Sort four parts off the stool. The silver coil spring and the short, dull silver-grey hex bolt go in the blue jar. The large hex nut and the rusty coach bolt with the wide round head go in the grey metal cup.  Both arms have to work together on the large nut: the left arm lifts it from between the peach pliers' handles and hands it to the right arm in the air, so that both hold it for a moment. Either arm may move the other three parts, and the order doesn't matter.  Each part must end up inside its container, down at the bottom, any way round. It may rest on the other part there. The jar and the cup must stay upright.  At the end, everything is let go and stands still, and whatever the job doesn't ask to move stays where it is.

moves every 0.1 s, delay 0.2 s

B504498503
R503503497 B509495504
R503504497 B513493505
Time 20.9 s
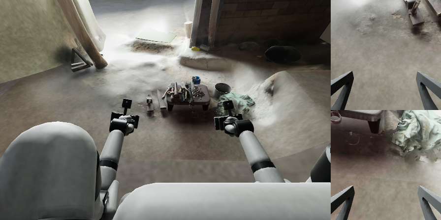C546 R581659383509568573598483503089e575605267 L446657384487565575597522498089e456604267

R502502498 B516491506
R502503498 B517491506
R501502498 B517491506
R501502499 B517491506
B517491506
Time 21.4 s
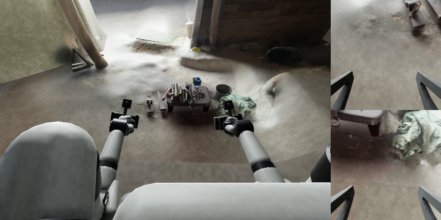C546 R583658388510568573599483503090e576603272 L447655390487565575597522498089e457603272

B517491506
B517491506
B517490507
B517490507
B517490506
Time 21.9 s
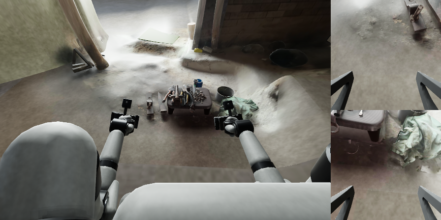C546 R582656389509568573598483503090e575602272 L446654390487565575597522498089e457601272

B517491506
B517491506
B517491506
B517491506
B517490506
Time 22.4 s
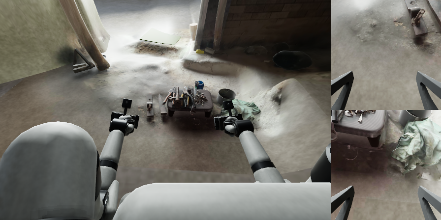C546 R584656385510568573599483502090e576602269 L448654389488565575597522497089e457601271

B517490506
B517490506
B517491507
B517491507
B517491506
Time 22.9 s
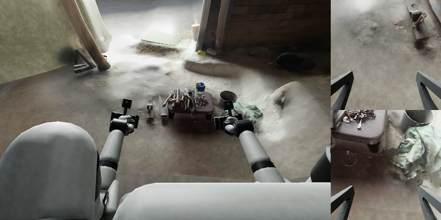C546 R583658387510568573599483503090e576604270 L447656389487565575597522498089e457603271

B517491506
B517490506
B517490506
B517490506
B517491506
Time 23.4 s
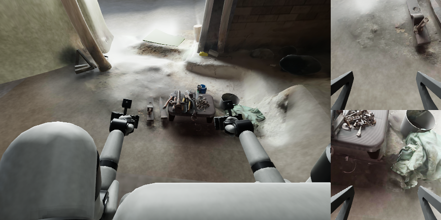C547 R580662382509568573598483503090e573607265 L444659383487565575597522498089e455606265

B517491507
B517491506
B517490506
B517490506
B517490506
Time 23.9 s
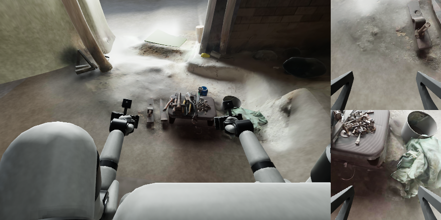C546 R579660385510568573599483502090e572606269 L443658388487565575597522497089e453605270

B517491507
B517491507
B516491506
B516491506
B516490506
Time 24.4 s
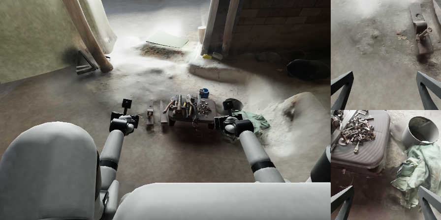C546 R586660384510568573599483503090e579605267 L450657385487565575597522498089e460605268

B517490506
B517490506
B517490506
B517491506
B517491506
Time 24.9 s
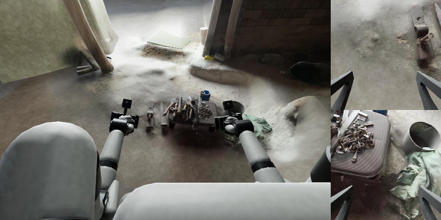C546 R580659384510568573599483502090e573604267 L444656386487565575597522497089e454604268

B517491507
B517491507
B517490506
B517490506
B517490506
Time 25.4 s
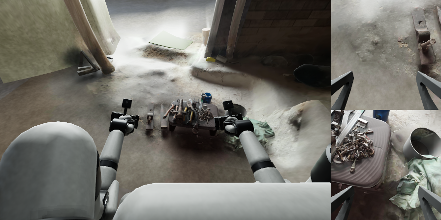C546 R582660386509568573598483504090e576605270 L446657387486565575597522498089e458604269

B517490506
B517491506
B517491507
B517491507
B517491506
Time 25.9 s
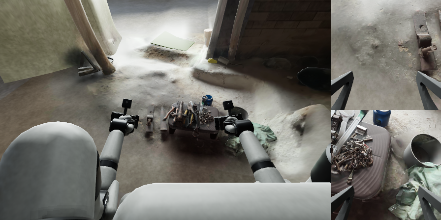C545 R579658388509568573598483503090e572603272 L443655389487565575597522498089e454603271

B517490506
B517490506
B517490506
B517490506
B517491506
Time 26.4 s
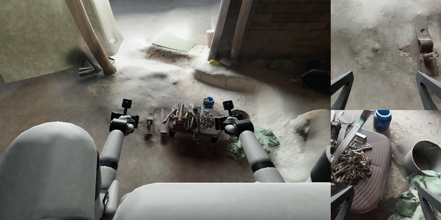C546 R578655385510568573599483502090e570600269 L442652388487565575597522497089e452600270

B516491506
B516491506
B516491507
B517490507
B517490506
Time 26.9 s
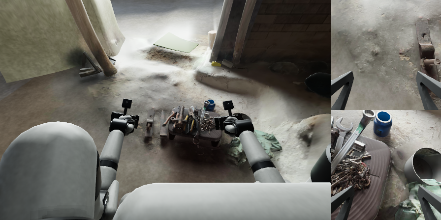C546 R576660382510568573599483502090e568606266 L441657385488565575597522497089e450605267

B517490506
B517490506
B517491506
B517491506
B517491506
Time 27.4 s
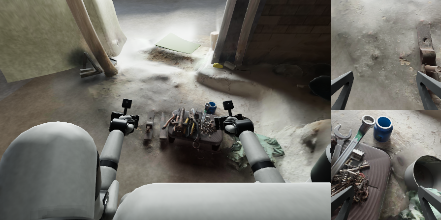C546 R582658385509568573598483503090e575603268 L446655386487565575597522498089e457603269

B517490507
B517490507
B517490506
B517490506
B517491506
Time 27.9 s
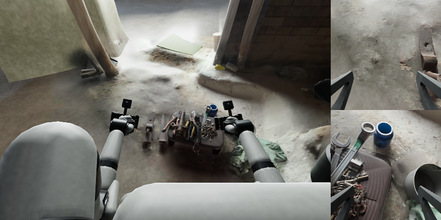C546 R583659383511568573599483501090e574605267 L447657387488565575597522496089e455604269

B516491506
B516491506
B516490506
B517490506
B517490507
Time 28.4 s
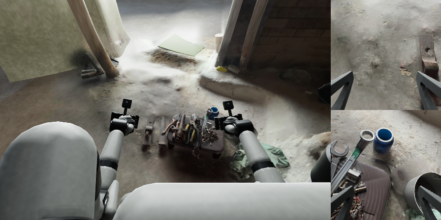C546 R583662385510568573599483503090e576607269 L447659387487565575597522498089e457607269

B517491507
B517491506
B517491506
B517490506
B517490506
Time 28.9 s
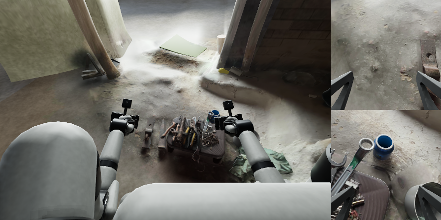C546 R580660388510568573599483503090e573605271 L445657390487565575597522497089e455605272

B517490506
B517490506
B517491506
B516491506
B516491507
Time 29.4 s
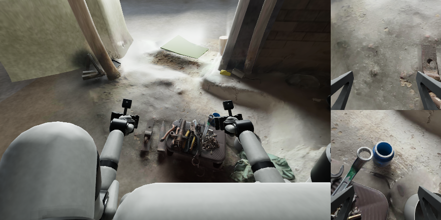C546 R580666383509568573598483503090e573611266 L444663384487565575597522498089e454610266

B516490507
B517490506
B517490506
B517490506
B517491506
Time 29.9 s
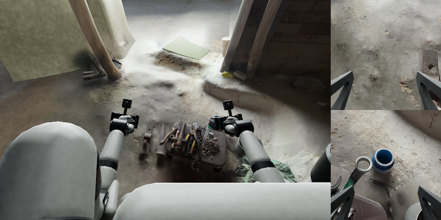C546 R583660384510568573599483502090e575605267 L447657386487565575597522497089e457605268

B517491506
B517491506
B517490506
B512492505
B508495503
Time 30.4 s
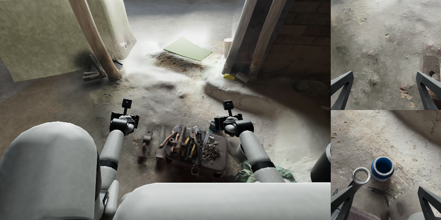C546 R578659384510568573599483502090e570604267 L442656386487565575597522497089e451603268

hold
hold
hold
hold
B505499501
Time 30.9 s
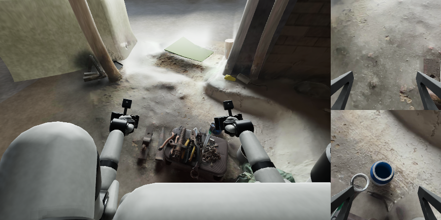C546 R582660384509568573598483503090e575605268 L446657385487565575597522498089e457605268

B510499501
B514498502
B517499502
B518499502
B518500502
B518500502
B518500502
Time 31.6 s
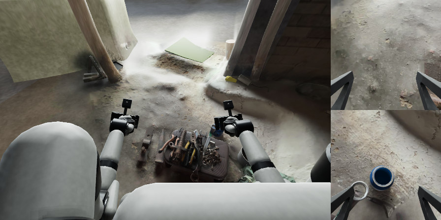C546 R581662386510568573599483502090e574608269 L446659388487565575597522497089e455607270

B518500503
B519500503
B519500503
B519500502
B514500501
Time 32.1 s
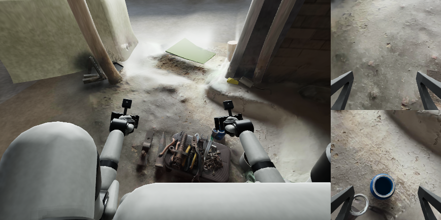C546 R583659384510568573598483503090e576605267 L447656386487565575597522498089e458604268

B509500501
hold
hold
hold
hold
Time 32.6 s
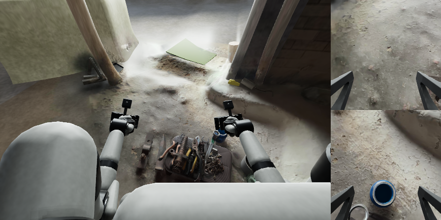C545 R579660386508568573598483505090e574605269 L443657385486565575597522500089e456605268

R493500489496499501460
R486500479492497502460
R482500472491496504460
R479504467489495504460
R478506466488495504476
R478504467489495504492
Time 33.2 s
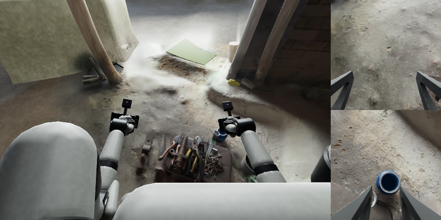C545 R574659377504576565599487510022e576606265 L443657385486565575597522500089e456605268

R478502468489495504500
R478503468489495504500
R478503468489495505500
R478502467488495505500
R478503467489495504500
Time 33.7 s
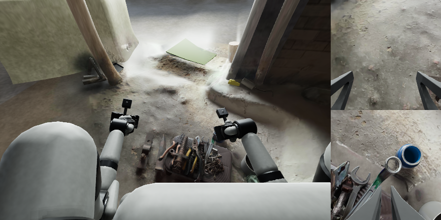C545 R565660363495586550598495519013e578607260 L443657385486565575597522500089e456605268

R477502468489495504500
R477503467488495504500
R479502469489496504500
R486501481494497503500
R488507487493498502500
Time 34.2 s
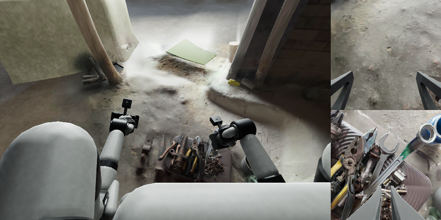C545 R555661347487594531596504526013e578608258 L443657385486565575597522500089e456605268

R486511489491498501500
R486512489490498500500
R488505496494499500500
R493504500495499499500
R495506500495499499500
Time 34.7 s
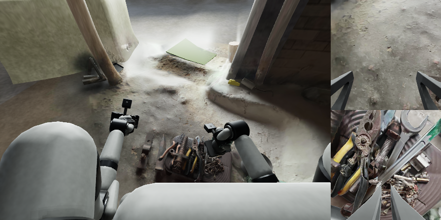C545 R549666339485598516595510528013e576608259 L443657385486565575597522500089e456605268

R496505501496500499500
R495504501497500499500
R494505500497499500500
R495505501497499500500
R496502502
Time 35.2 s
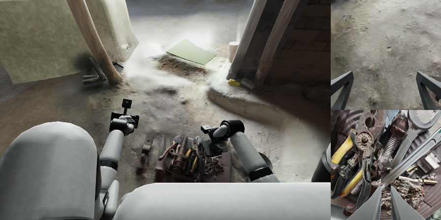C545 R548670338487599508595510528013e575607264 L443657385486565575597522500089e456605268

R496499502
R497499501
hold
hold
hold
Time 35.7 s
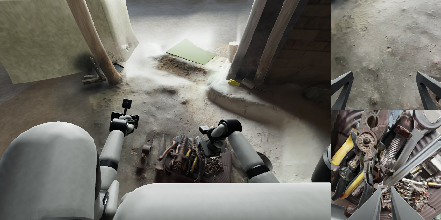C545 R547671338487599507595511528013e574607266 L443657385486565575597522500089e456605268

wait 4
R497505500
R493510500499500499500
R494508500
R497506503
R500507503
R499508501
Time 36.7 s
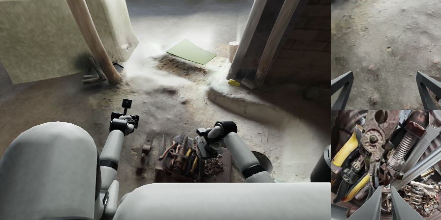C545 R544674337487599504595511528013e573607267 L443657385486565575597522500089e456605268

R500506500
R500505501
R499505502e494502498
R498507500e493503498
R496507499
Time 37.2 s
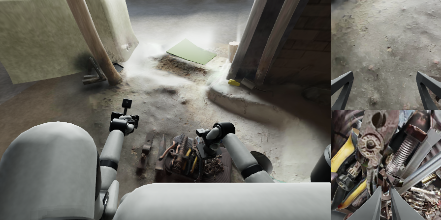C545 R544677338488599505595510528013e572606267 L443657385486565575597522500089e456605268

R498505498
R500504498
R499502498
R500502498
R500502499
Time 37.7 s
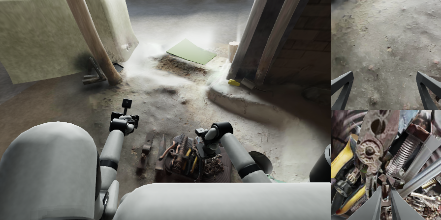C545 R544678339488599506595510528013e571607268 L443657385486565575597522500089e456605268

R500502498
R500501498
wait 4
R500502500
R500503500
R500502501500500500495
R500501500500499500495
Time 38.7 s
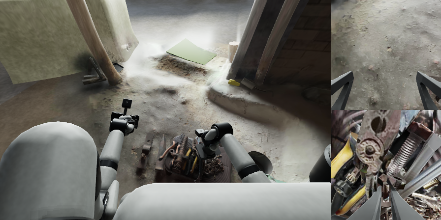C545 R544678339488599506595510528013e571607267 L443657385486565575597522500089e456605268

R499501500500499500495
R499500500500500500495
R500500501500500501495
R501500500500500500495
R500500500500500500505
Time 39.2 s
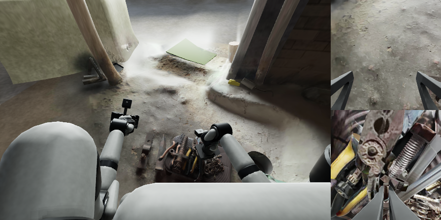C545 R543679339488599506595510529007e571607267 L443657385486565575597522500089e456605268

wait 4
R502497501
R504494503
R505489503
R506487501
R517482502502502500500
R528480500502503499500
R536487498503504498500
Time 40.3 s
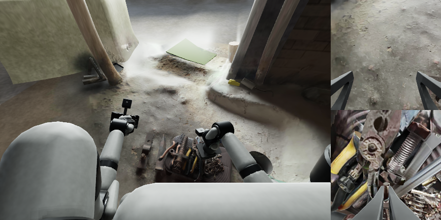C545 R544675339487599506595511529007e572607267 L443657385486565575597522500089e456605268

R536498493502504499500
R536503491502504499500
R537500495503504499500
R535499496503504499500
R536499496503505499500
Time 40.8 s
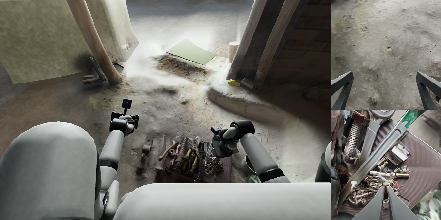C545 R563671338491599511597506522007e581606261 L443657385486565575597522500089e456605268

R535500495503505499500
R535500495503504499500
R535500495503504499500
R535500496504504499500
R535500496504504499500
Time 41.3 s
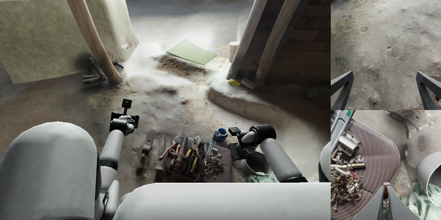C545 R581671337495598517599503514007e589603255 L443657385486565575597522500089e456605268

R534500494503504499500
R534505495502504499500
R530509497502503499500e514490496
R526510497502503499500e513491497
R523506497501502498500
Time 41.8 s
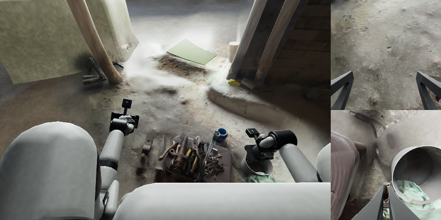C545 R600673336497597524600501506007e596600251 L443657385486565575597522500089e456605268

R513502499
R509504500
R508505502502500500500
R509507500
R507505501
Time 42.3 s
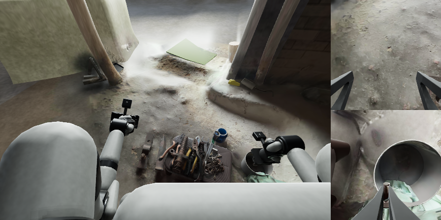C545 R608676335500597524600499503007e599598250 L443657385486565575597522500089e456605268

R507504501
R507503501501501499500
R505502503
R505503503
R504501503
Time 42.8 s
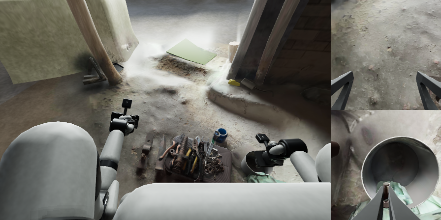C545 R611679335501597525600499502007e599597250 L443657385486565575597522500089e456605268

R501498504
R499498503
R498498503
R498499503
R498499502
R499498502
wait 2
R501509509
R501518518
R502523518
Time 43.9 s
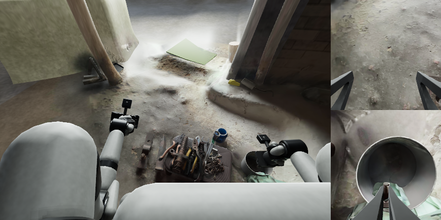C545 R613681336502597525600498502007e599597253 L443657385486565575597522500089e456605268

R499521515
R500518511
R499512507
R498509506
R499510503
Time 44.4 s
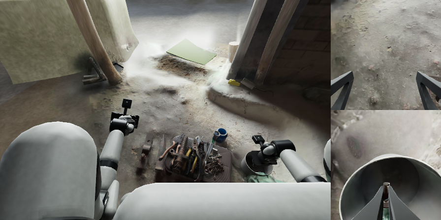C545 R614691341502597525600498502007e596597263 L443657385486565575597522500089e456605268

R498510502
R498509501
R498508502
R499507502
R499507502
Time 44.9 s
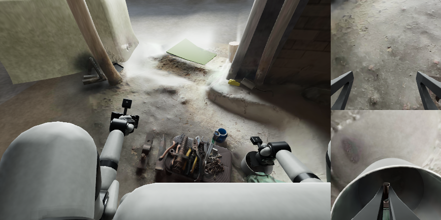C545 R614696343502597526600497502007e593597266 L443657385486565575597522500089e456605268

R498506502
R498503501500500500514
R498501501500500500514
R499501500500500500509
hold
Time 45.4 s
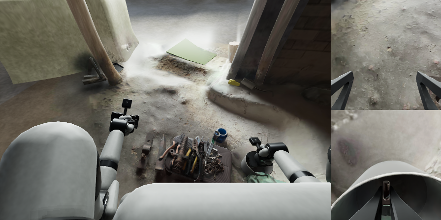C545 R614698343502597526600498502018e592597268 L443657385486565575597522500089e456605268

hold
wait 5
R499491499504501500500
R499482497508503500500
R497470491508508501500
R501464479504512500500
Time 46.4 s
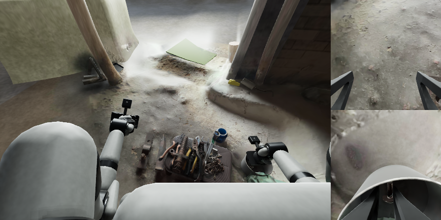C545 R610692347500594534600499502019e592599264 L443657385485565575597522500089e456605268

R491459479501514502500
R484457481498515504500
R473470486495510505500
R466483489493504505500
R467489491493502504500e469514506
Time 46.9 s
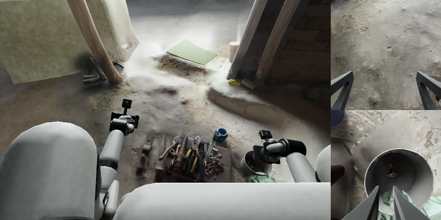C545 R609673340507593535598500481019e589604250 L443657385486565575597522500089e456605268

R467490494493501503500e466513509
R463494496493501504500
R464496495493501504500
R465495497494500503500
R464493498494500503500
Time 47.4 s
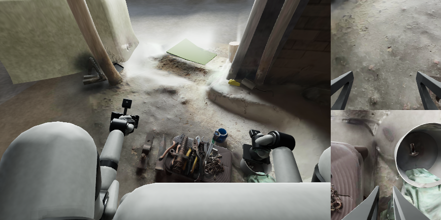C545 R591670333502598519597503477019e574610252 L443657385486565575597522500089e456604268

R464494496493500504500e475474511 Le507470507
R465492493491500504500e475466513 Le508463509
R467490493490500503500e477465514 L501492503e509462511
R472490494491500503500e480467514 L502492504e509465511
R477488497493500503500e484472512 Le508471509
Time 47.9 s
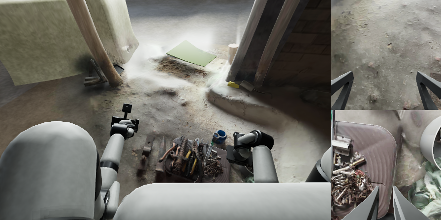C546 R577674328498599511597505475019e564611252 L445663384487565575598522497089e456603268

R488488500497500501500 L499504496
R491496501 L499505497
R494505499 L501506499
R495509497498500501500 L501508498
R496507498 L501505500
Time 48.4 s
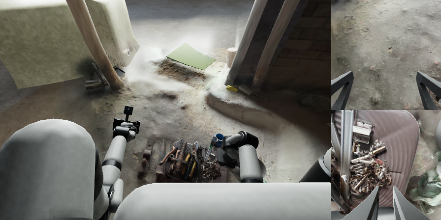C546 R571681326496600503597505474019e559611255 L447669384487565575597522497089e460603270

R496505500e491500502 L500502500
R496504502e489500502
R493504500
R494504499
R498502499
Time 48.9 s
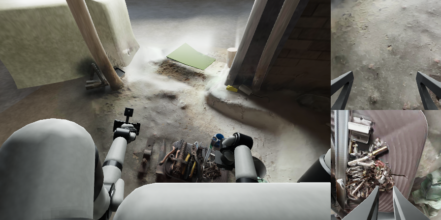C546 R569685325496600502596504474019e557611256 L447671383487565575597522497089e461603270

hold
hold
hold
R499502497499500500507
R499505495499500499507
R498507495
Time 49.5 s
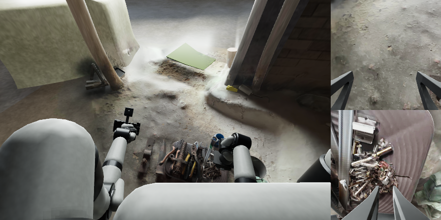C546 R568686325495600502596505474021e556611256 L447671384487565575597522497089e461603270

R499507497
R499506496e491499500
R500506497e490498501
R497506498
R499505499
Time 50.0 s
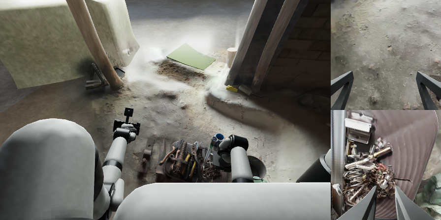C546 R568690325497600501597503475025e555611256 L447671384487565575597522497089e461603270

R501502498
hold
R502499500
R502499500
R502499500
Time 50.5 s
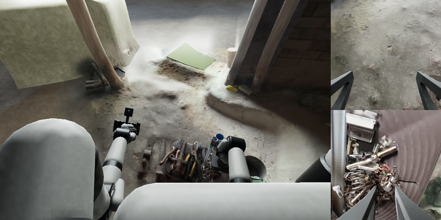C546 R567691324496600501597505475025e554611256 L447671384487565575597522497089e461603270

hold
R502499498
R503499498
R504499499
R504499499
R504499499500500499495
R503499499500501499495
R502498500500501500490
R502498499500500500490
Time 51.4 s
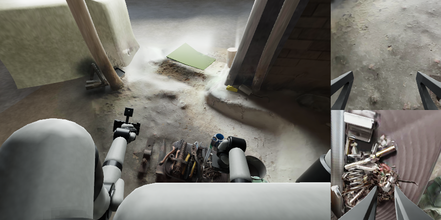C546 R567692324496600501597505475022e554611256 L447671384487565575597522497089e461603270

R502499499500500500492
R500499500500500500495
R500499499499500500495
R500498500500500500495
R501498501500500500495
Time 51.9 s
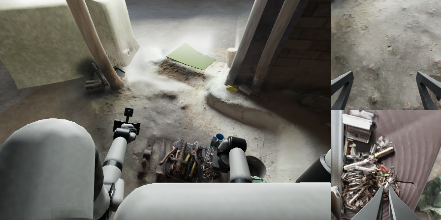C546 R568692324496600502597505475007e554611256 L447671384487565575597522497089e461603270

R500499500500500500495
R501499500500500500505
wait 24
R500486502
R501473504
R505475516502493499500
R508486525503486498500
R511493532503482498500
R514494537504481497500
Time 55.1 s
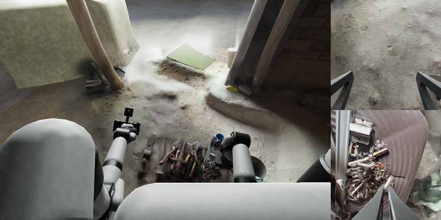C546 R570685327497600502598504479007e558610257 L447671384487565575597522497089e461603270

R516495539505481497500
R516495538504482497500
R516496537503485498500
R515496539502486498500
R510495530502490498500
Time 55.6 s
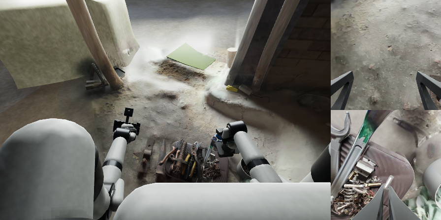C546 R576685342498600506599501511007e575602270 L447671384487565575597522497089e461603270

R509496531500494498500
R509500533499496499500
R503497525499497500500
R496491533502496501500
R495494525501496500500
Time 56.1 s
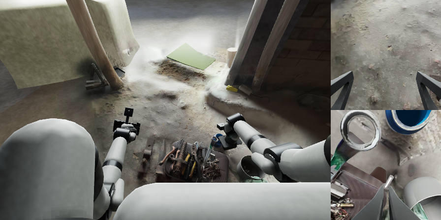C546 R584688355500600503597499523007e574588290 L447671384487565575597522497089e460604270

R494500524501495500500e470510512
R492506518498497501500 L501504498
R497507519501496501500e482523508 L501503499
R496508516500497501500e487522508 L502504499
R494506515497498500500 L502502498
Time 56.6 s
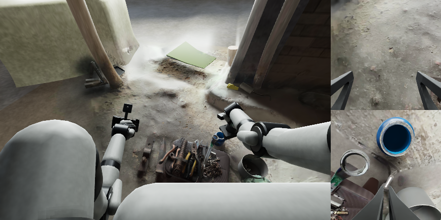C546 R584678369501600503596498527007e562577303 L444661389487564576597523498089e456602272

R495503519500497500500e499520508 L502498499
R499506515499498500500 L501497500
R502505510498500500500 L500498499
R507505508497500498500 L500498499
R503508514502499499500 L500497499
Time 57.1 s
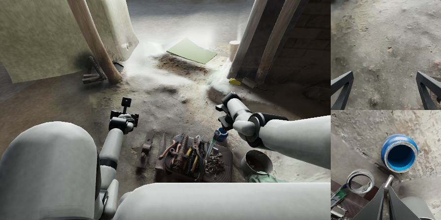C545 R580671376498600503595501532007e561577306 L443655386486565575597522500089e455607268

R502509519506499500500 L500495499
R501508518506499501500 L500495499
R500506515505499500500 L500494500
R501505512505499500500 L499495500
R501504511508499501500 L500494500
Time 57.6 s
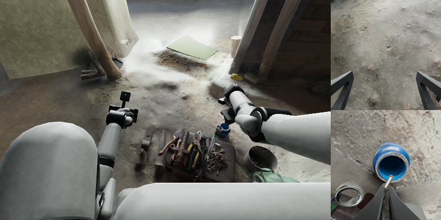C545 R585660376498600506595500532007e564570301 L446642381487565575597522498089e455600263

R498502507508499502500 L500494500
R496509499509500502500e493551468 L501496500
R497517492505500502500e493536477 L500498500
R495516493509500503500
R493509497515499504500
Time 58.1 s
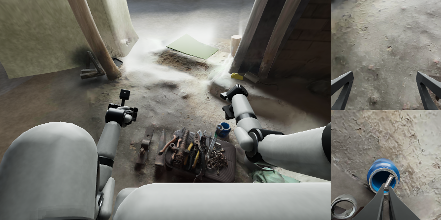C545 R586656381496597522595496532007e563582293 L446639381486565575597522498089e455600263

R495505499516499504500
R496513493511500503500
R496510494506500502500
R495504499
R496500502
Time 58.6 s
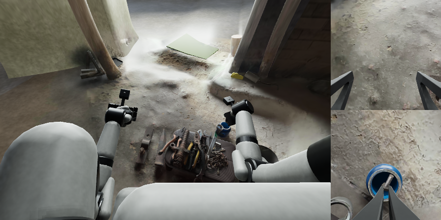C546 R585663381491591541595495531007e559599283 L446642385487565575597522497089e453604266

R497497504
R497498504
R497499503
R498499503
R499499502
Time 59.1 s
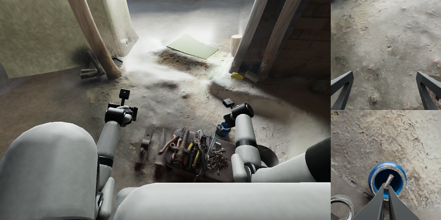C546 R585664381490590542595496531007e558601281 L446642385487565575597522497089e453604266

R499500502
hold
hold
hold
hold
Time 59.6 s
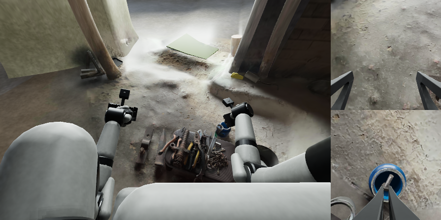C546 R584664381491590543595495531007e558600281 L446642385487565575597522497089e453604266

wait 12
R501501500498497498500
R501502500497494496500
R502502499496489494500
R504504498495486493500
R506505497493485492500
R507504497493485491500
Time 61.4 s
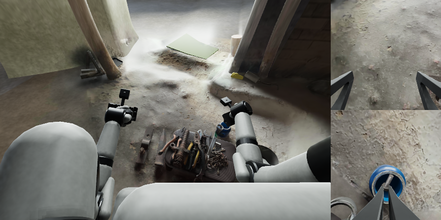C546 R584664382491592538590491543006e562599282 L446642385487565575597522497089e453604266

R506502499494485491500
R506503498494486491500
R506503497494486491500
R506503498494485491500
R507503498494485491500
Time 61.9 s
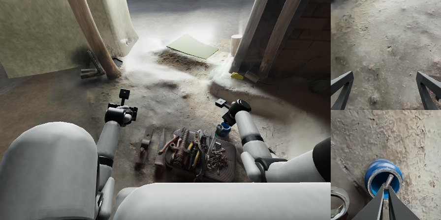C546 R584664382496596527574485566006e569596284 L446642385487565575597522497089e453604266

R507503498494485492500
R506503498494487492500
R506503497494488492500
R505505498496493495500
R506508498498497498500
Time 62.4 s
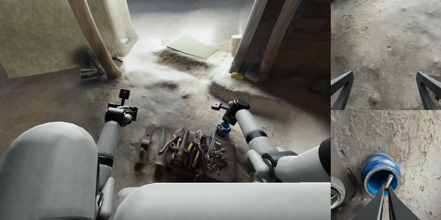C546 R585665382503598519553483583006e573593286 L446642385487565575597522497089e453604266

R506510497
R504507498
R503503499
R503500501
R503500500
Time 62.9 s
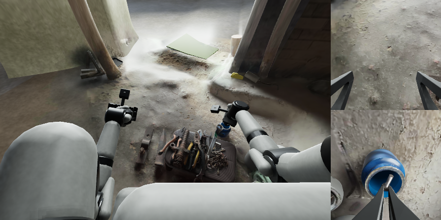C546 R587668381504599516549484586006e574591288 L446642385487565575597522497089e453604266

R503501500 L500502500
R503502499
R502502499
R502502499
hold
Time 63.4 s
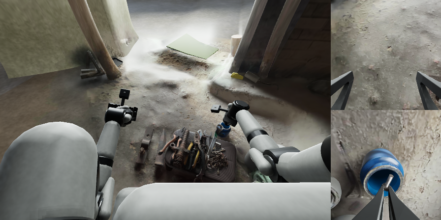C546 R587668381504599516549484585006e573591288 L446642385487565575597522497089e453604266

R501502499
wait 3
R501505500
R503508500
R502510499
R498507502
R497505504
R497506503
R498506503
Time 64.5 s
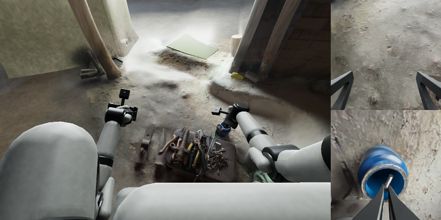C546 R588672380505599516550484585006e573590290 L446642385487565575597522497089e453604266

R497507503
R498503503501500499514
R497499503501499499505
R498500502
hold
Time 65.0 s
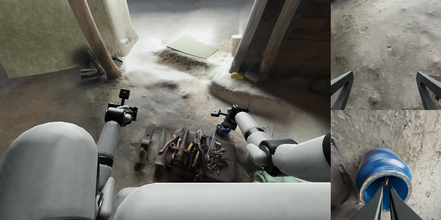C546 R588674381505599516550483585012e571588292 L446642385487565575597522497089e453604266

hold
hold
hold
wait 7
R499500500 L504502497499503501460
R499498500500501501500 L507503495498507503460
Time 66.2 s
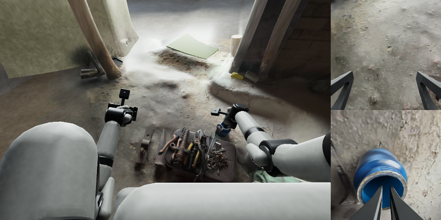C546 R589674381505598517550483585011e571588292 L446642385487565575597522497089e452604266

R498495499501501501500 L513504491496512505460
R496492499 L518504489495516506476
R496495494501501502500 L517504488495517508492
R496493494501502502500 L515503488495517509500
R497491493502504503500 L516503489495517508500
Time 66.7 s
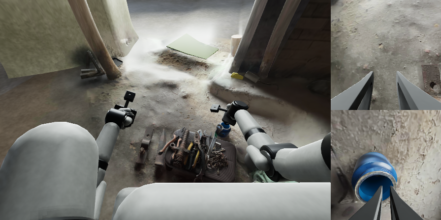C546 R587669384505598521550479584011e572591289 L452643381496568573594528479031e446601264

R496490494503505503500 L516502489496517507500
R497494491503509506500 L515502489496517508500
R497498489502513509500 L517502489496517508500
R496499488502516510500 L518501490496518507500
R499497489503517510500 L517500490496518507500
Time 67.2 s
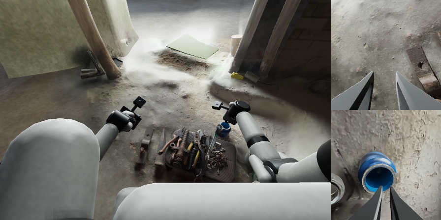C546 R586663382503596526559477577011e573596282 L461646375507575565579536450031e436594264

R494496490504516511500 L515501490496517508500
R495497489504516511500 L517501490496517508500
R496497490504516510500 L518501490496518507500
R496497490504516510500 L517501491496517507500
R496496491505516510500 L515503491496517508500
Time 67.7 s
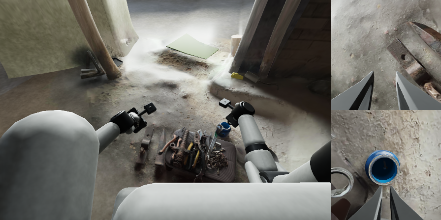C546 R587660377497594533582483555011e569602276 L471647369517582555555538426031e429585268

R498495491505516510500 L515504490495517508500
R497496491504517510500 L514504489495517508500
R497496491504517511500 L514503490496517507500
R496496493504514509500e487506494 L515503490496517507500
R497497493504511507500 L514504490495516508500
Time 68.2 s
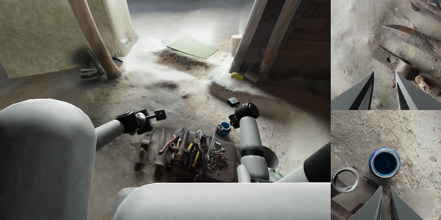C546 R587656373494591542596494528011e561605273 L480649363521588542524537410031e427577273

R497500496502506505500 L516504490495516507500
R498502497500503503500 L518503491496517507500
R499502499 L519503490495517507500
L519503490495517507500
L518502491496517507500
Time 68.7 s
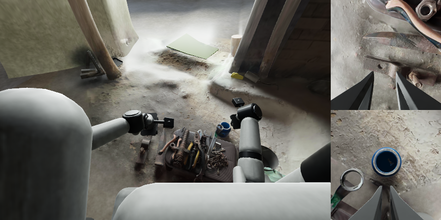C546 R587654371493588546599500516011e557607271 L488651357519594527492529405031e428571279

L519503490495517507500
L519504489495517507500
L519503490496518507500
L519504489495518507500
L517504490495516506500
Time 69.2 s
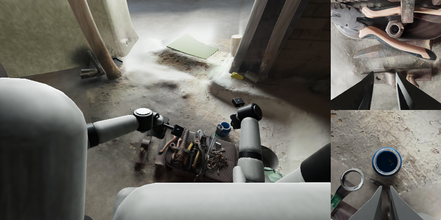C546 R587654371492588546599501515011e557607271 L497652351513598514461518410031e433568285

L512502494497510504500
L510502495498508503500
L508504494498509504500
L509504493497509504500
L509503494498508503500
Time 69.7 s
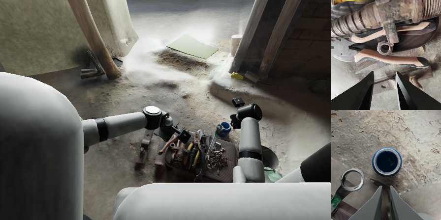C546 R587654371492588546599501515011e557607271 L503653348506600505441508419031e437567289

L506502497499505502500
L505503496499505502500
L505503496498505503500
L506503495498506503500
L506502496499505502500
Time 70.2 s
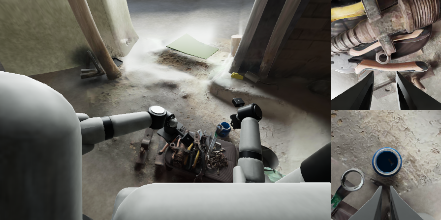C546 R587654371492588546599501515011e557607271 L506654345502600502433503426031e440567291

L503502497499503501500
L500502499
L499502500
L500502499
L500502499
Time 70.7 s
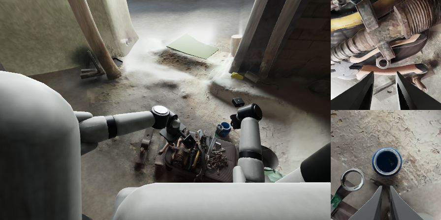C546 R587654371492588546599501515011e557607271 L508654344501600500429501429031e442567293

hold
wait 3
L502509500
L503515501
L504512500
L504511499
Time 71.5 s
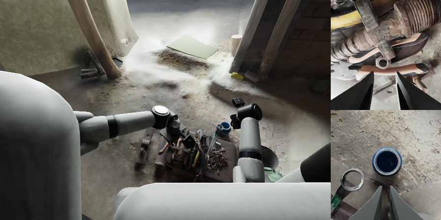C546 R587654371492588546599501515011e557607271 L508656345499600500429499430031e443568293

L502511501
L501512500
L501508500
L502506501
L501507502
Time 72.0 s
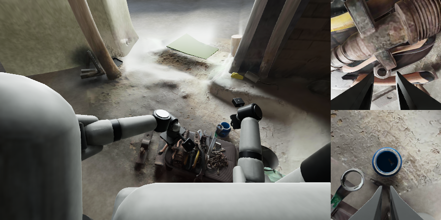C546 R587654371492588546599501515011e557607271 L508661344499600499429499430031e445570293

L501509501
L501510501
L502507501
L501503501501500499495
L501502501501500499495
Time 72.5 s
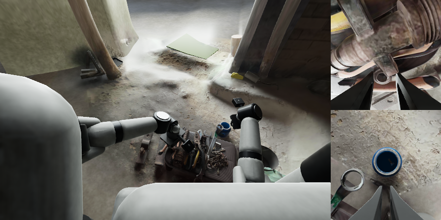C546 R587654371492588546599501515011e557607271 L508664344499600499429499430031e446571293

L501501501500501499490
L501501500500500499490
L500502501501499500490
L501502500501500500490
L501502499500500500495
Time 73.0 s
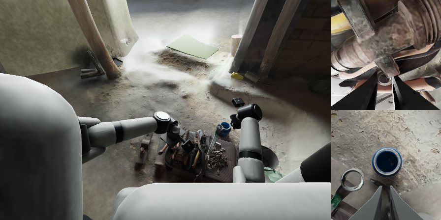C546 R587654371492588546599501515011e557607271 L508664345499600500429499430019e446572293

L501501500500500500495
L501501499500500500495
L501502499500500500505
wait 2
R493498497499499504526 L499487500
R487495494498498508526 L498473501
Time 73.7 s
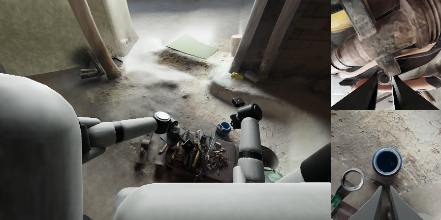C546 R587654371492588546599501515011e558607271 L508664345499600500429500430019e445571293

R480489490496497513515 L499471501497498494500
R476487486495496516500 L497476502495495489500
R475486486495496517500 L497484499494494486500
R476486486494496516500 L501487496494494484500
R473485487494495517500 L503488494493493484500
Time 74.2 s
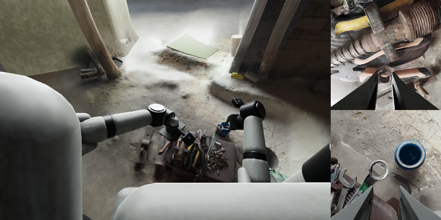C546 R578651365471587540596524517036e562607270 L509653345511599496432504427019e440568291

R474482488495495517500 L502488495492493484500
R476483487495496517500 L503487496493494484500
R475485486494496517500e521486497 L504487496493493483500
R475485486494496517500e512480496 L504488495493493483500
R475481485494496517500 L502486494493493484500
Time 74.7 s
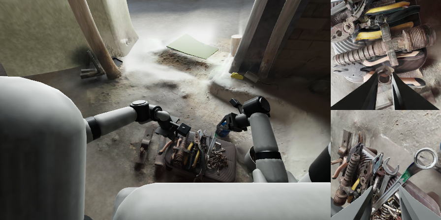C546 R563643358441576528581556518036e572604269 L511646343540591487444513418019e434568286

R475479485494497517500 L501482496493493484500
R474479484494497517500 L503479497493493483500
R474481483493496518500 L503481497492493484500
R474482482493496518500 L505481495492493483500
R475482484494496517500 L506480496493493483500
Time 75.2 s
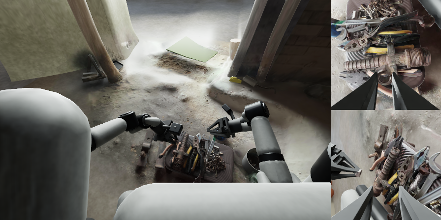C545 R548641352416552515554582517036e576602270 L514648342568572483461516409019e434575282

R474482484494497518500 L504482496493493483500
R475486483493497517500 L503483496493493483500
R473484482493496518500e514492497 L501485496492493484500
R473484483493496517500e514495498 L504483496494493484500
R482489486494497513500 L502486498494494486500
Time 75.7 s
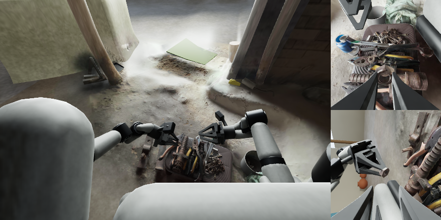C545 R534640346403525505526596511036e576604270 L513647341586549487478515404019e433583276

R487493491496497509500 L501490498496496490500
R487493491497497508500 L500490499496496490500
R488492493498498508500 L501488499496495489500
R489492493498499508500 L500490498496496490500
R493495495499499504500e507499500 L500494498498498494500
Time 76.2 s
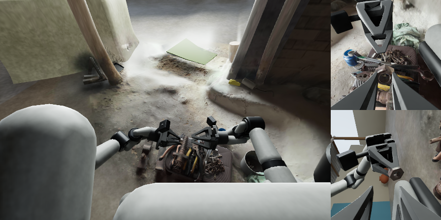C545 R525635340400504499504600502036e579604269 L515641340596525494491509401019e434587272

R497498498e510497501 L500492500498498493500
R500503498 L500489501497496491500
R502502500 L501489500496496490500
L501492498497497493500
L501490500498497493500
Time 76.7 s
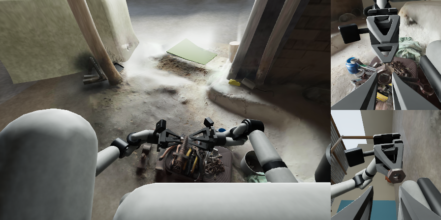C545 R522634338400499498499600500036e580603269 L516639339599513498497505400019e435590269

Re508497502 L501487501498497491500
Re509497502 L501488501498498492500
L501492500500499496500
L500495501
R499498499 L499495502
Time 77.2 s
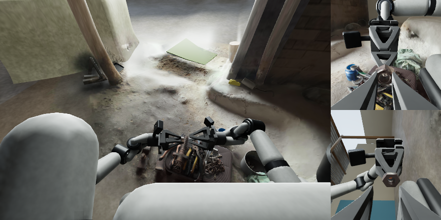C545 R523634338400500498500600501036e582602269 L517636338600502502502499400019e436592267

R499498499 L500495502
R499498500 L499495502
L500496502
L500496501
L500497501
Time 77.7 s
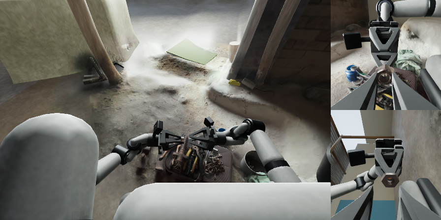C545 R523634338400500498500600500036e582602269 L516636338600501502502500400019e436593266

L500497500
hold
hold
hold
hold
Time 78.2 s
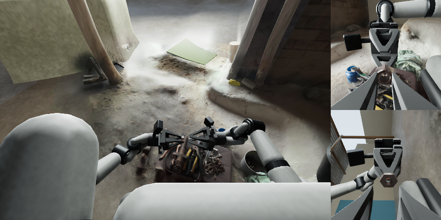C545 R523634338400500498500600500036e582602270 L517636338600501502502500400019e436593266

R494500499
R490500499
R488500499
R492499500
R494500498e502497501
R493501498e503497500
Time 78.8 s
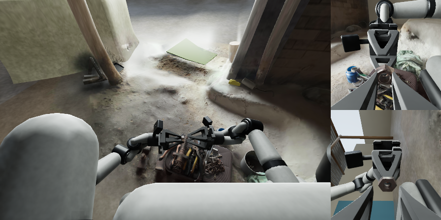C545 R521634339400501498501600501036e581603270 L517635338600501502502500400019e436593266

R492501498
R495502499
R493499500
R495499500500500501495
R497498500500500501495e502497501
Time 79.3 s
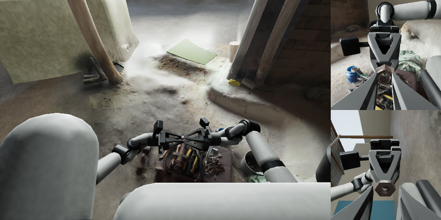C545 R517636338400501497501600501036e580603270 L517635338600501502502500400019e436593266

R499499499499500501490
R500499499499500500490
R502499501500500499490
R501499501500500499490
R501499500500500500495
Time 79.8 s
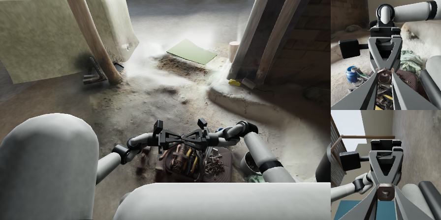C545 R515635338400499497499600500022e580603270 L517635338600501502502500400019e436593266

R500499500500500500495
R501498501500500500495
R501498500500500500505
R500498500
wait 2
L500500500500500500517
L500499500500500500517
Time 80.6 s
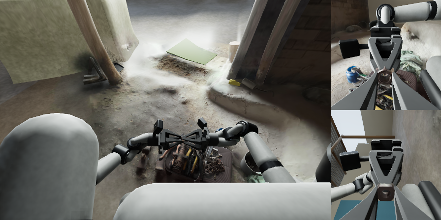C545 R515635338400499497499600500022e580603270 L517635338600500502502500400019e436593266

L499500500500500500512
hold
hold
hold
hold
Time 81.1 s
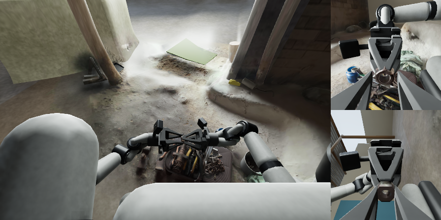C545 R515635338400499497499600500022e581603270 L517635338600500502502501400035e435592266

R512501500500501498500 L488499501
R524503500501501496500 L477499501
R533509499502501490500 L472502502499498506500
R537511500502502486500 L473507500498496512500
R527508501502502488500e519490496 L482503500499497510500
R525510498501501488500e519489495 L484502500499498510500
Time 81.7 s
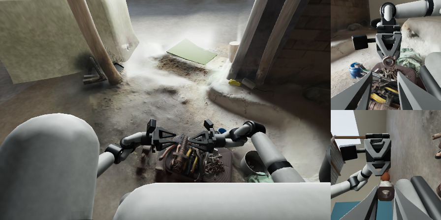C545 R526639338401511499511599503022e586601268 L507636339600506505505500400035e431589265

R530513497501501486500 L481504502498496513500
R525511498501501489500 L484502501499497511500
R527510500502502488500 L481502502499497511500
R530514498502502486500 L480504500499497513500
R526511498501502489500e517488494 L484502500499498511500
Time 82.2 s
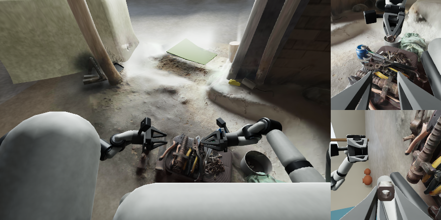C545 R538644339405530502530595505022e593597267 L499638340597522510510499401035e423581264

R527512497501502488500e519486495 L481503502499497511500
R531513497501502486500 L481504501499496513500
R526510499501501489500 L485502499499497511500
R525509499502501489500 L485501501500497509500
R531512499502502486500 L487502501499498508500
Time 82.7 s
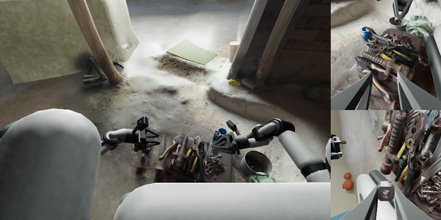C545 R552651338414551506551586506022e599594264 L491640340590541514516499401035e418572263

R527510499502502488500e511490494 L490502499499499507500
R526511498502502488500e512489495 L495499500500499504500
R530512497501502486500 L500498499
R524510497501501489500 L501500498
R524511498501501489500 L501500498
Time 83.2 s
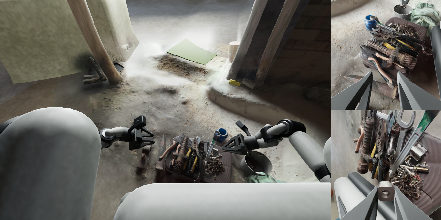C545 R568657338430570511571570507022e604591261 L486640341585549517519500402035e416567263

R532512500502502486500
R528509499502502488500
R526510498502501488500e507492495
R530513498502502486500e507492496
R527510498501502489500
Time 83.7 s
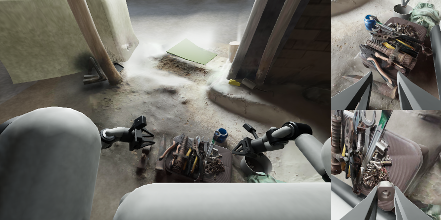C545 R580662338444582515583555507022e606589259 L486641341585550517519500402035e416567263

R524510497501501490500
R530513497501502486500
R527512496501502488500
R525512496501502489500
R531513497501502486500
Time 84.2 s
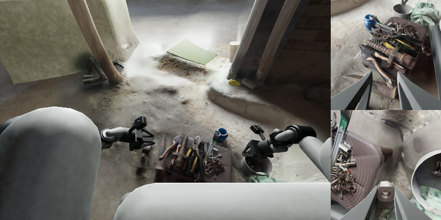C545 R594668338465592520594534506022e608588257 L486641340585550517519500402035e416567263

R527511498501501488500
R522509498501501490500
R522509498501501490500
R519510497501501491500
R515508497501501493500
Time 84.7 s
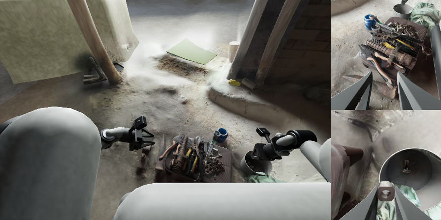C545 R607673339484596524599515504022e608588256 L486641340585550517519500402035e416567263

R509505498500501496500
R507504498500501497500
R507504499500500496500
R507503500501500496500
R506504499500501497500
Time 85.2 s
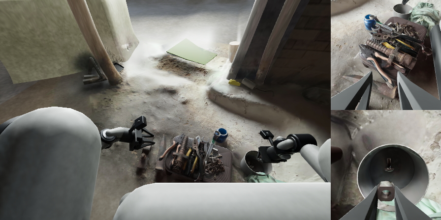C545 R615676338495597525600504503022e607589256 L486641340585550517519500402035e416567263

R506502500501501497500
R506503499501500497500
R506502500501500497500
R503501499
R500501498
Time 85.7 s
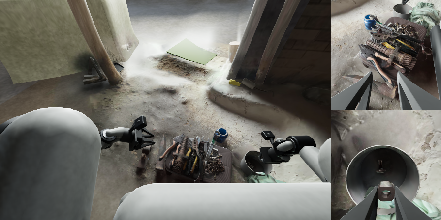C545 R618677339501596527600499502022e607589256 L486641340585550517519500402035e416567263

hold
hold
R499501499
hold
hold
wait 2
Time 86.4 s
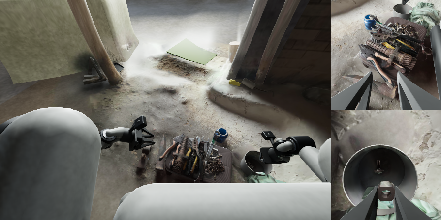C545 R619677338501596527600498502022e607589256 L486641340585550517519500402035e416567263

hold
R501510503
R502521507
R499526508
R498518514
R500512515
R499507511
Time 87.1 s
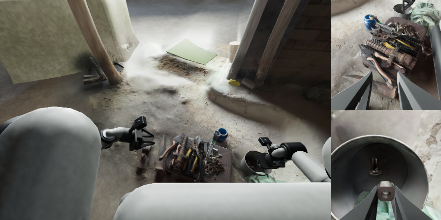C545 R620689337502597524600497502022e603591260 L486641340585550517519500402035e416567263

R498506507
R499506507
R499505506
R498503506
R498503506
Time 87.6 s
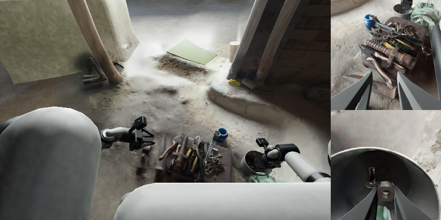C545 R620695340502597525600497501022e599593266 L486641340585550517519500402035e416567263

R499503506
R498503506
R498501506
R498498506500500501514
R499496505500500501511
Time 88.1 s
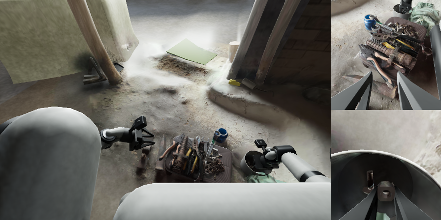C545 R620699340502597525600497501022e596593270 L486641340585550517519500402035e416567263

R500496505501499500507
R499497503
R499497502
R500498501
R499498501
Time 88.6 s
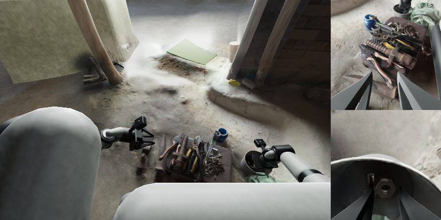C545 R620698341502597526600497502033e596593270 L486641340585550517519500402035e416567263

hold
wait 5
R500490498504502500500
R499480497508504500500
R499468488507504499500
R503461478504504498500
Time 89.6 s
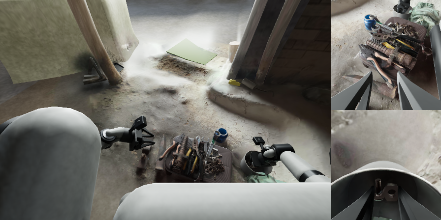C545 R616694345500595532600499502033e597593267 L486641340585550517519500402035e416567263

R494456479502502499500
R487455481
R476470486496500500495
R470485491493500500495e485513496
R469490495492500501493e478519503
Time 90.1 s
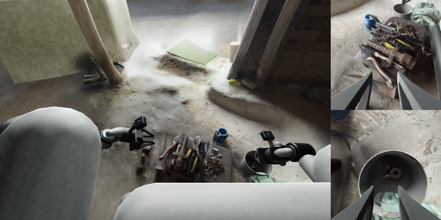C545 R612671338503593537600498497030e604594248 L486641340585550517519500402035e416567263

R464490503494500502500
R468492504495501501500
R467491507495500500500
R462494505494500502500e464520514
R460494505494500503500e459520515
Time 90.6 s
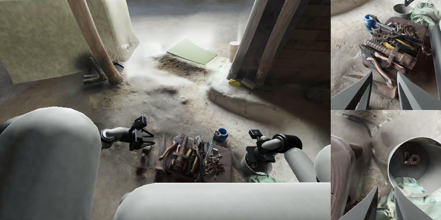C545 R596670335503597524600498497023e594601250 L486641340585550517519500402035e416567263

R460493506495501503500
R462492506495500501500
R464494505494500500500
R462494504494500501500
R465491503493501501500 L500497500
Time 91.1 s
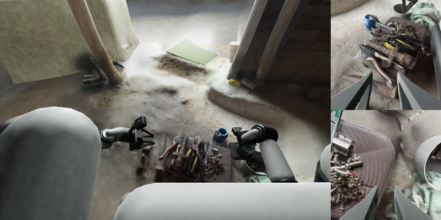C545 R578669335500599514600500498023e579607256 L486641340585550517519500402035e416567263

R468488503493501501500 L501495499
R472488503494500501500 L500497501
R478489503495500500500 L500500500
R489492502 L501503498
R493500501 L501505498
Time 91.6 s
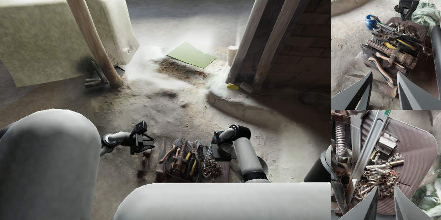C546 R562673336498600504600502496023e564605263 L486644343585550515517500402035e417569267

R496506500 L499506499
R497508499 L499505500
R498506501499500500500 L500503500
R497505501
R497504502e489500503
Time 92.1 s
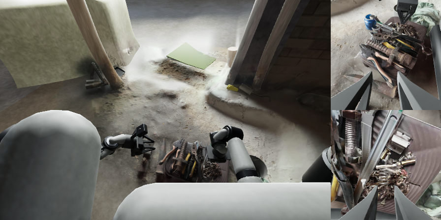C546 R558682333498600500600502497023e561609263 L486652339585550516519500402035e419575263

R496505502e487501502
R493504501
R496503499
R499502497
R500501498
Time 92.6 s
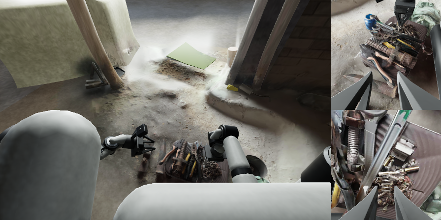C546 R556683335498600501600502497023e558609264 L486652339585550516519500402035e420575263

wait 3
R500503497499503499500
R501506495499505498500
R500507496499504499500
R504507497
R504505499e491499500
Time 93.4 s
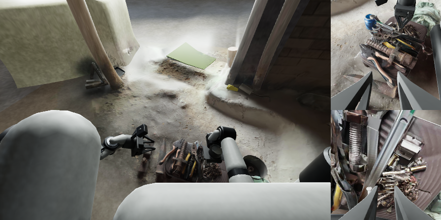C546 R555685334498600501600502495023e556609264 L486652339585550516519500402035e420576263

R504505500e491499501
R499505500
R499505499
R501502500
R502499501
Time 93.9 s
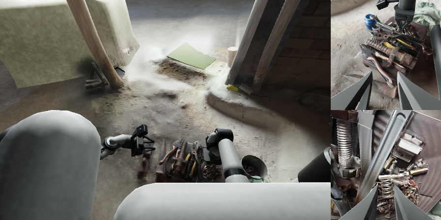C546 R556689334500600500600500494023e553609265 L486652339585550516519500402035e420576263

R502498502
R502498501
R502499501
R502498501
R501498501
hold
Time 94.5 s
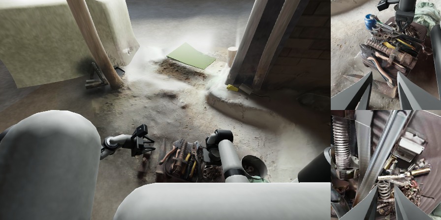C546 R556690333500600500600500494023e553609265 L486652339585550516519500402035e420576263

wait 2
R500499500500500499495
R500499500500500499495
R500499500500500500490
R501499500500500500492
R501499500500500499493
R501499500500500500495
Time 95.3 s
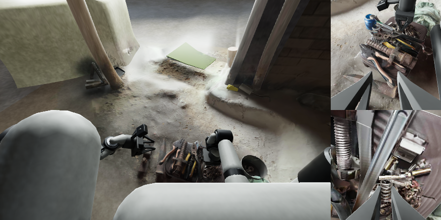C546 R555689333499600500600501493011e553609265 L486652339585550516519500402035e420576263

R501499500500500500495
R500499499500500500495
R499499499500500500505
hold
R500498501
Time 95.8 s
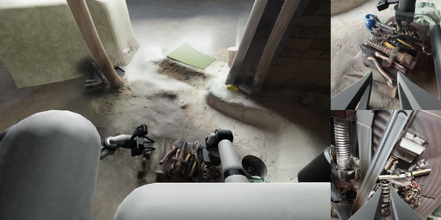C546 R555690334499600500600501493011e553609265 L486652339585550516519500402035e420576263

R500498501
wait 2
R503485502
R505472504
R515477513502494500500
R524490521504488500500
R529496521503487499500
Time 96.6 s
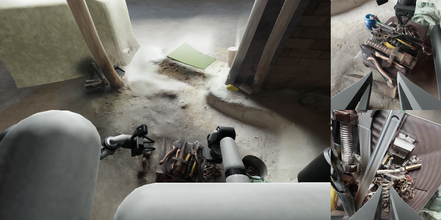C546 R557684335499600501600501494011e555608265 L486652339585550516519500402035e420576263

R530497524503488498500
R527498527504488499500
R527498528504488500500
R519497517502492500500
R515497520499495499500
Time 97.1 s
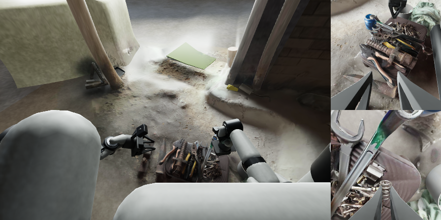C546 R571684348499600508598500517011e572601275 L486652339585550516519500402035e420576263

R512501528498495500500
R514499537499495500500
R509493530500496500500
R510491531501498499500
R500496521500498501500
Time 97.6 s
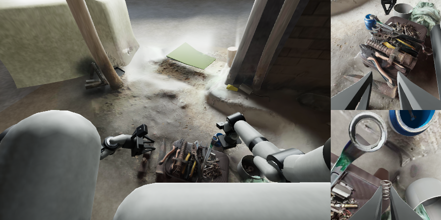C546 R580685358501600505597498525011e573589290 L486652339585550516519500402035e419576263

R490499518499495502500
R488499520498496503500
R496504521500496502500e480521508
R500506517499498501500e486522508 L499505500
R501507510497501500500e489520509 L500503499
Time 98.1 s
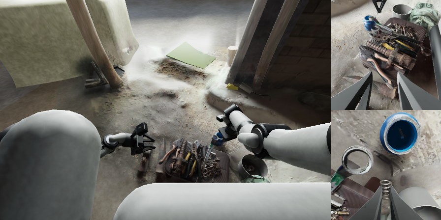C546 R581682368499600505595499530011e563582301 L486649339585550516518500402035e418574262

R501507508497501500500e490517509
R503507517501499500500e492520507 L500497501
R498510522503498501500 L501497499
R497511522503498502500 L501498498
R501507520503498502500 L500498498
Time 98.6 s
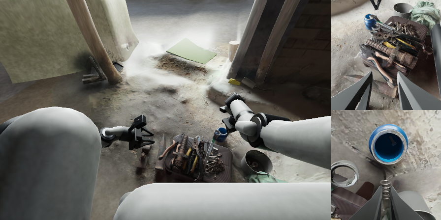C545 R584672374501600503595498530011e562577306 L486639341585550517519501402035e415567263

R503505517 L500497499
R501506513506500501500 L501497499
R500508510510500501500 L501497499
R499506506511500502500 L501492499
R496512494505500503500 L501491500
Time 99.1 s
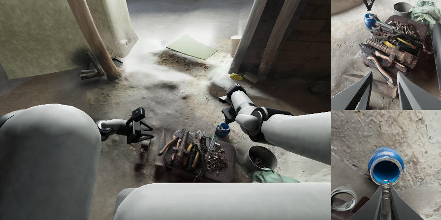C545 R586658380498599513595497532011e564571301 L488625336585550516518500402035e414554258

R496513491508500504500 L501494499
R496506497516500505500 L500496500
R495507495516500505500 L500497500
R495513489512500505500 L501498500
R496509493506500503500 L501498500
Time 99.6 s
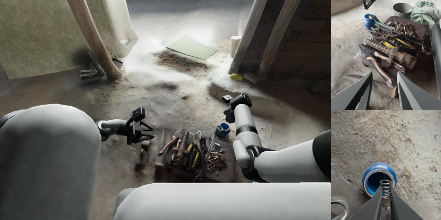C545 R587659382494593536595494532011e562590286 L488625336585550516518500402035e414554258

R500503497 L500498500
R499497501
R499496502
R499497502
R499498501
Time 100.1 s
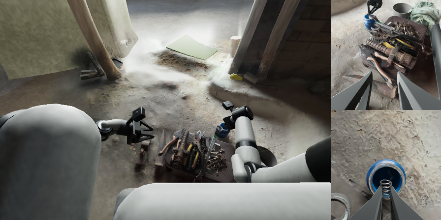C545 R586664378490590542595495532011e560596279 L488625336585550516518500402035e414554258

R499497502
R499497501
R499498501
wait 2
R500498500
hold
R500505502498500500500
R500512503496501499500
R499511505
R499507507
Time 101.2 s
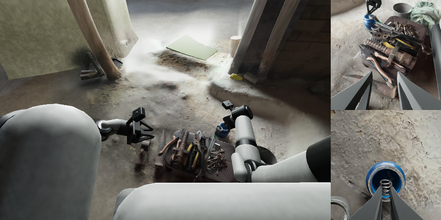C545 R585665379491591540595495531011e560595281 L488625336585550516518500402035e414554258

R500502505
R501502503
R500504503
R500505504
R500505503
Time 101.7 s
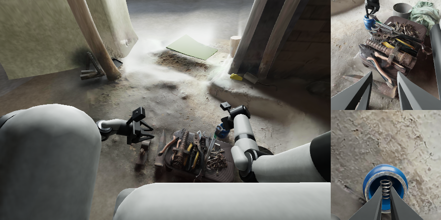C545 R585669381492592539595495531011e561591286 L488625336585550516518500402035e414554258

R500503504
R501503504
R502501503
R502498502500500500514
R502498501500500500506
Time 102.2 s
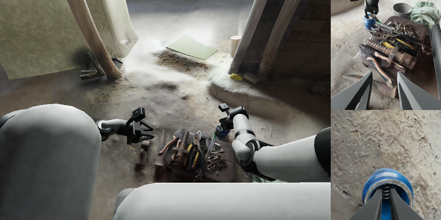C545 R583673382491592539595496531011e562587290 L488625336585550516518500402035e414554258

R502498500
R502499499
R502500498
R502499499
R502500499
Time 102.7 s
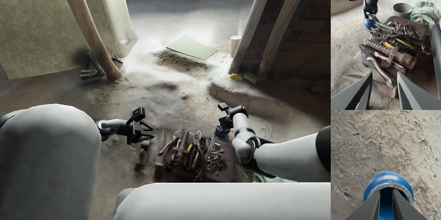C545 R583672383491591539595496532016e562586291 L488625336585550516518500402035e414554258

hold
hold
R500498501
R499498501
R500498501
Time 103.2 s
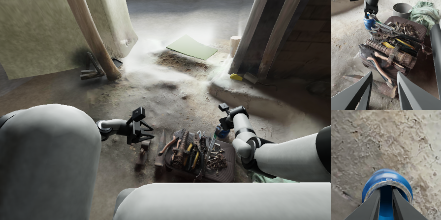C545 R584673383491592539595496531016e562586291 L488625336585550516518500402035e414554258

hold
R500498500
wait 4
R499498499
R500497499
R500495498
R500496494500500500500
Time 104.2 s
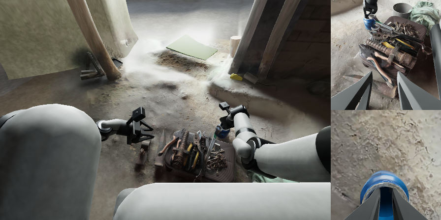C545 R585671384491591541595495531016e562586290 L488625336585550516518500402035e414554258

R499494494
R498494492500499501500
R498491492501499501500
R500488492
R500485488500502501524
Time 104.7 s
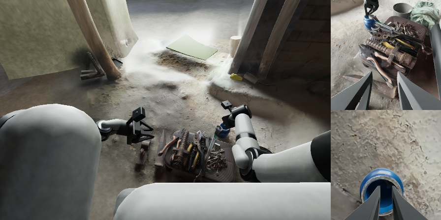C545 R586666382491590543595495531016e561592284 L488625336585550516518500402035e414554258

R500482486501503502524
R502474479501506503514
R502468472500509504500
R502469474501510504500
R502473478501508504500
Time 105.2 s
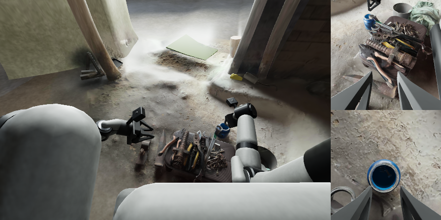C545 R587653375491589546597498523039e559599275 L488625336585550516518500402035e414554258

R500487486500504502500e504504489
R498498494
R500501498
hold
R499500498
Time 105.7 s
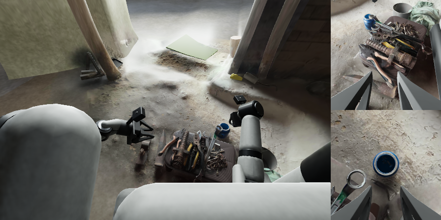C545 R587646370491587548599501516039e558602269 L488625336585550516518500402035e414554258

R499500498
hold
hold
hold
hold
hold
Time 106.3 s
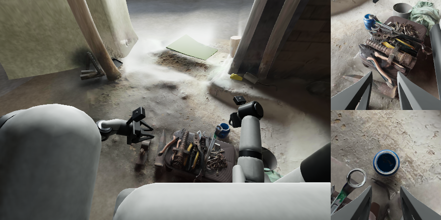C545 R587647369491588547599502516039e558603269 L488625336585550516518500402035e414554258

hold
hold
hold
hold
hold
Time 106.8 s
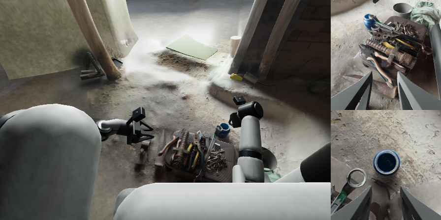C545 R587647369491588547599502516039e558603269 L488625336585550516518500402035e414554258

hold
hold
hold
hold
hold
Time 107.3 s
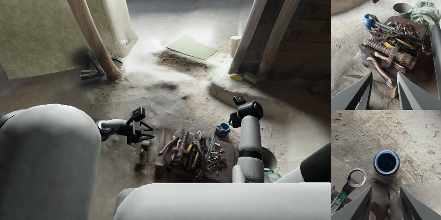C545 R587647369491588547599502516039e558603269 L488625336585550516518500402035e414554258

done
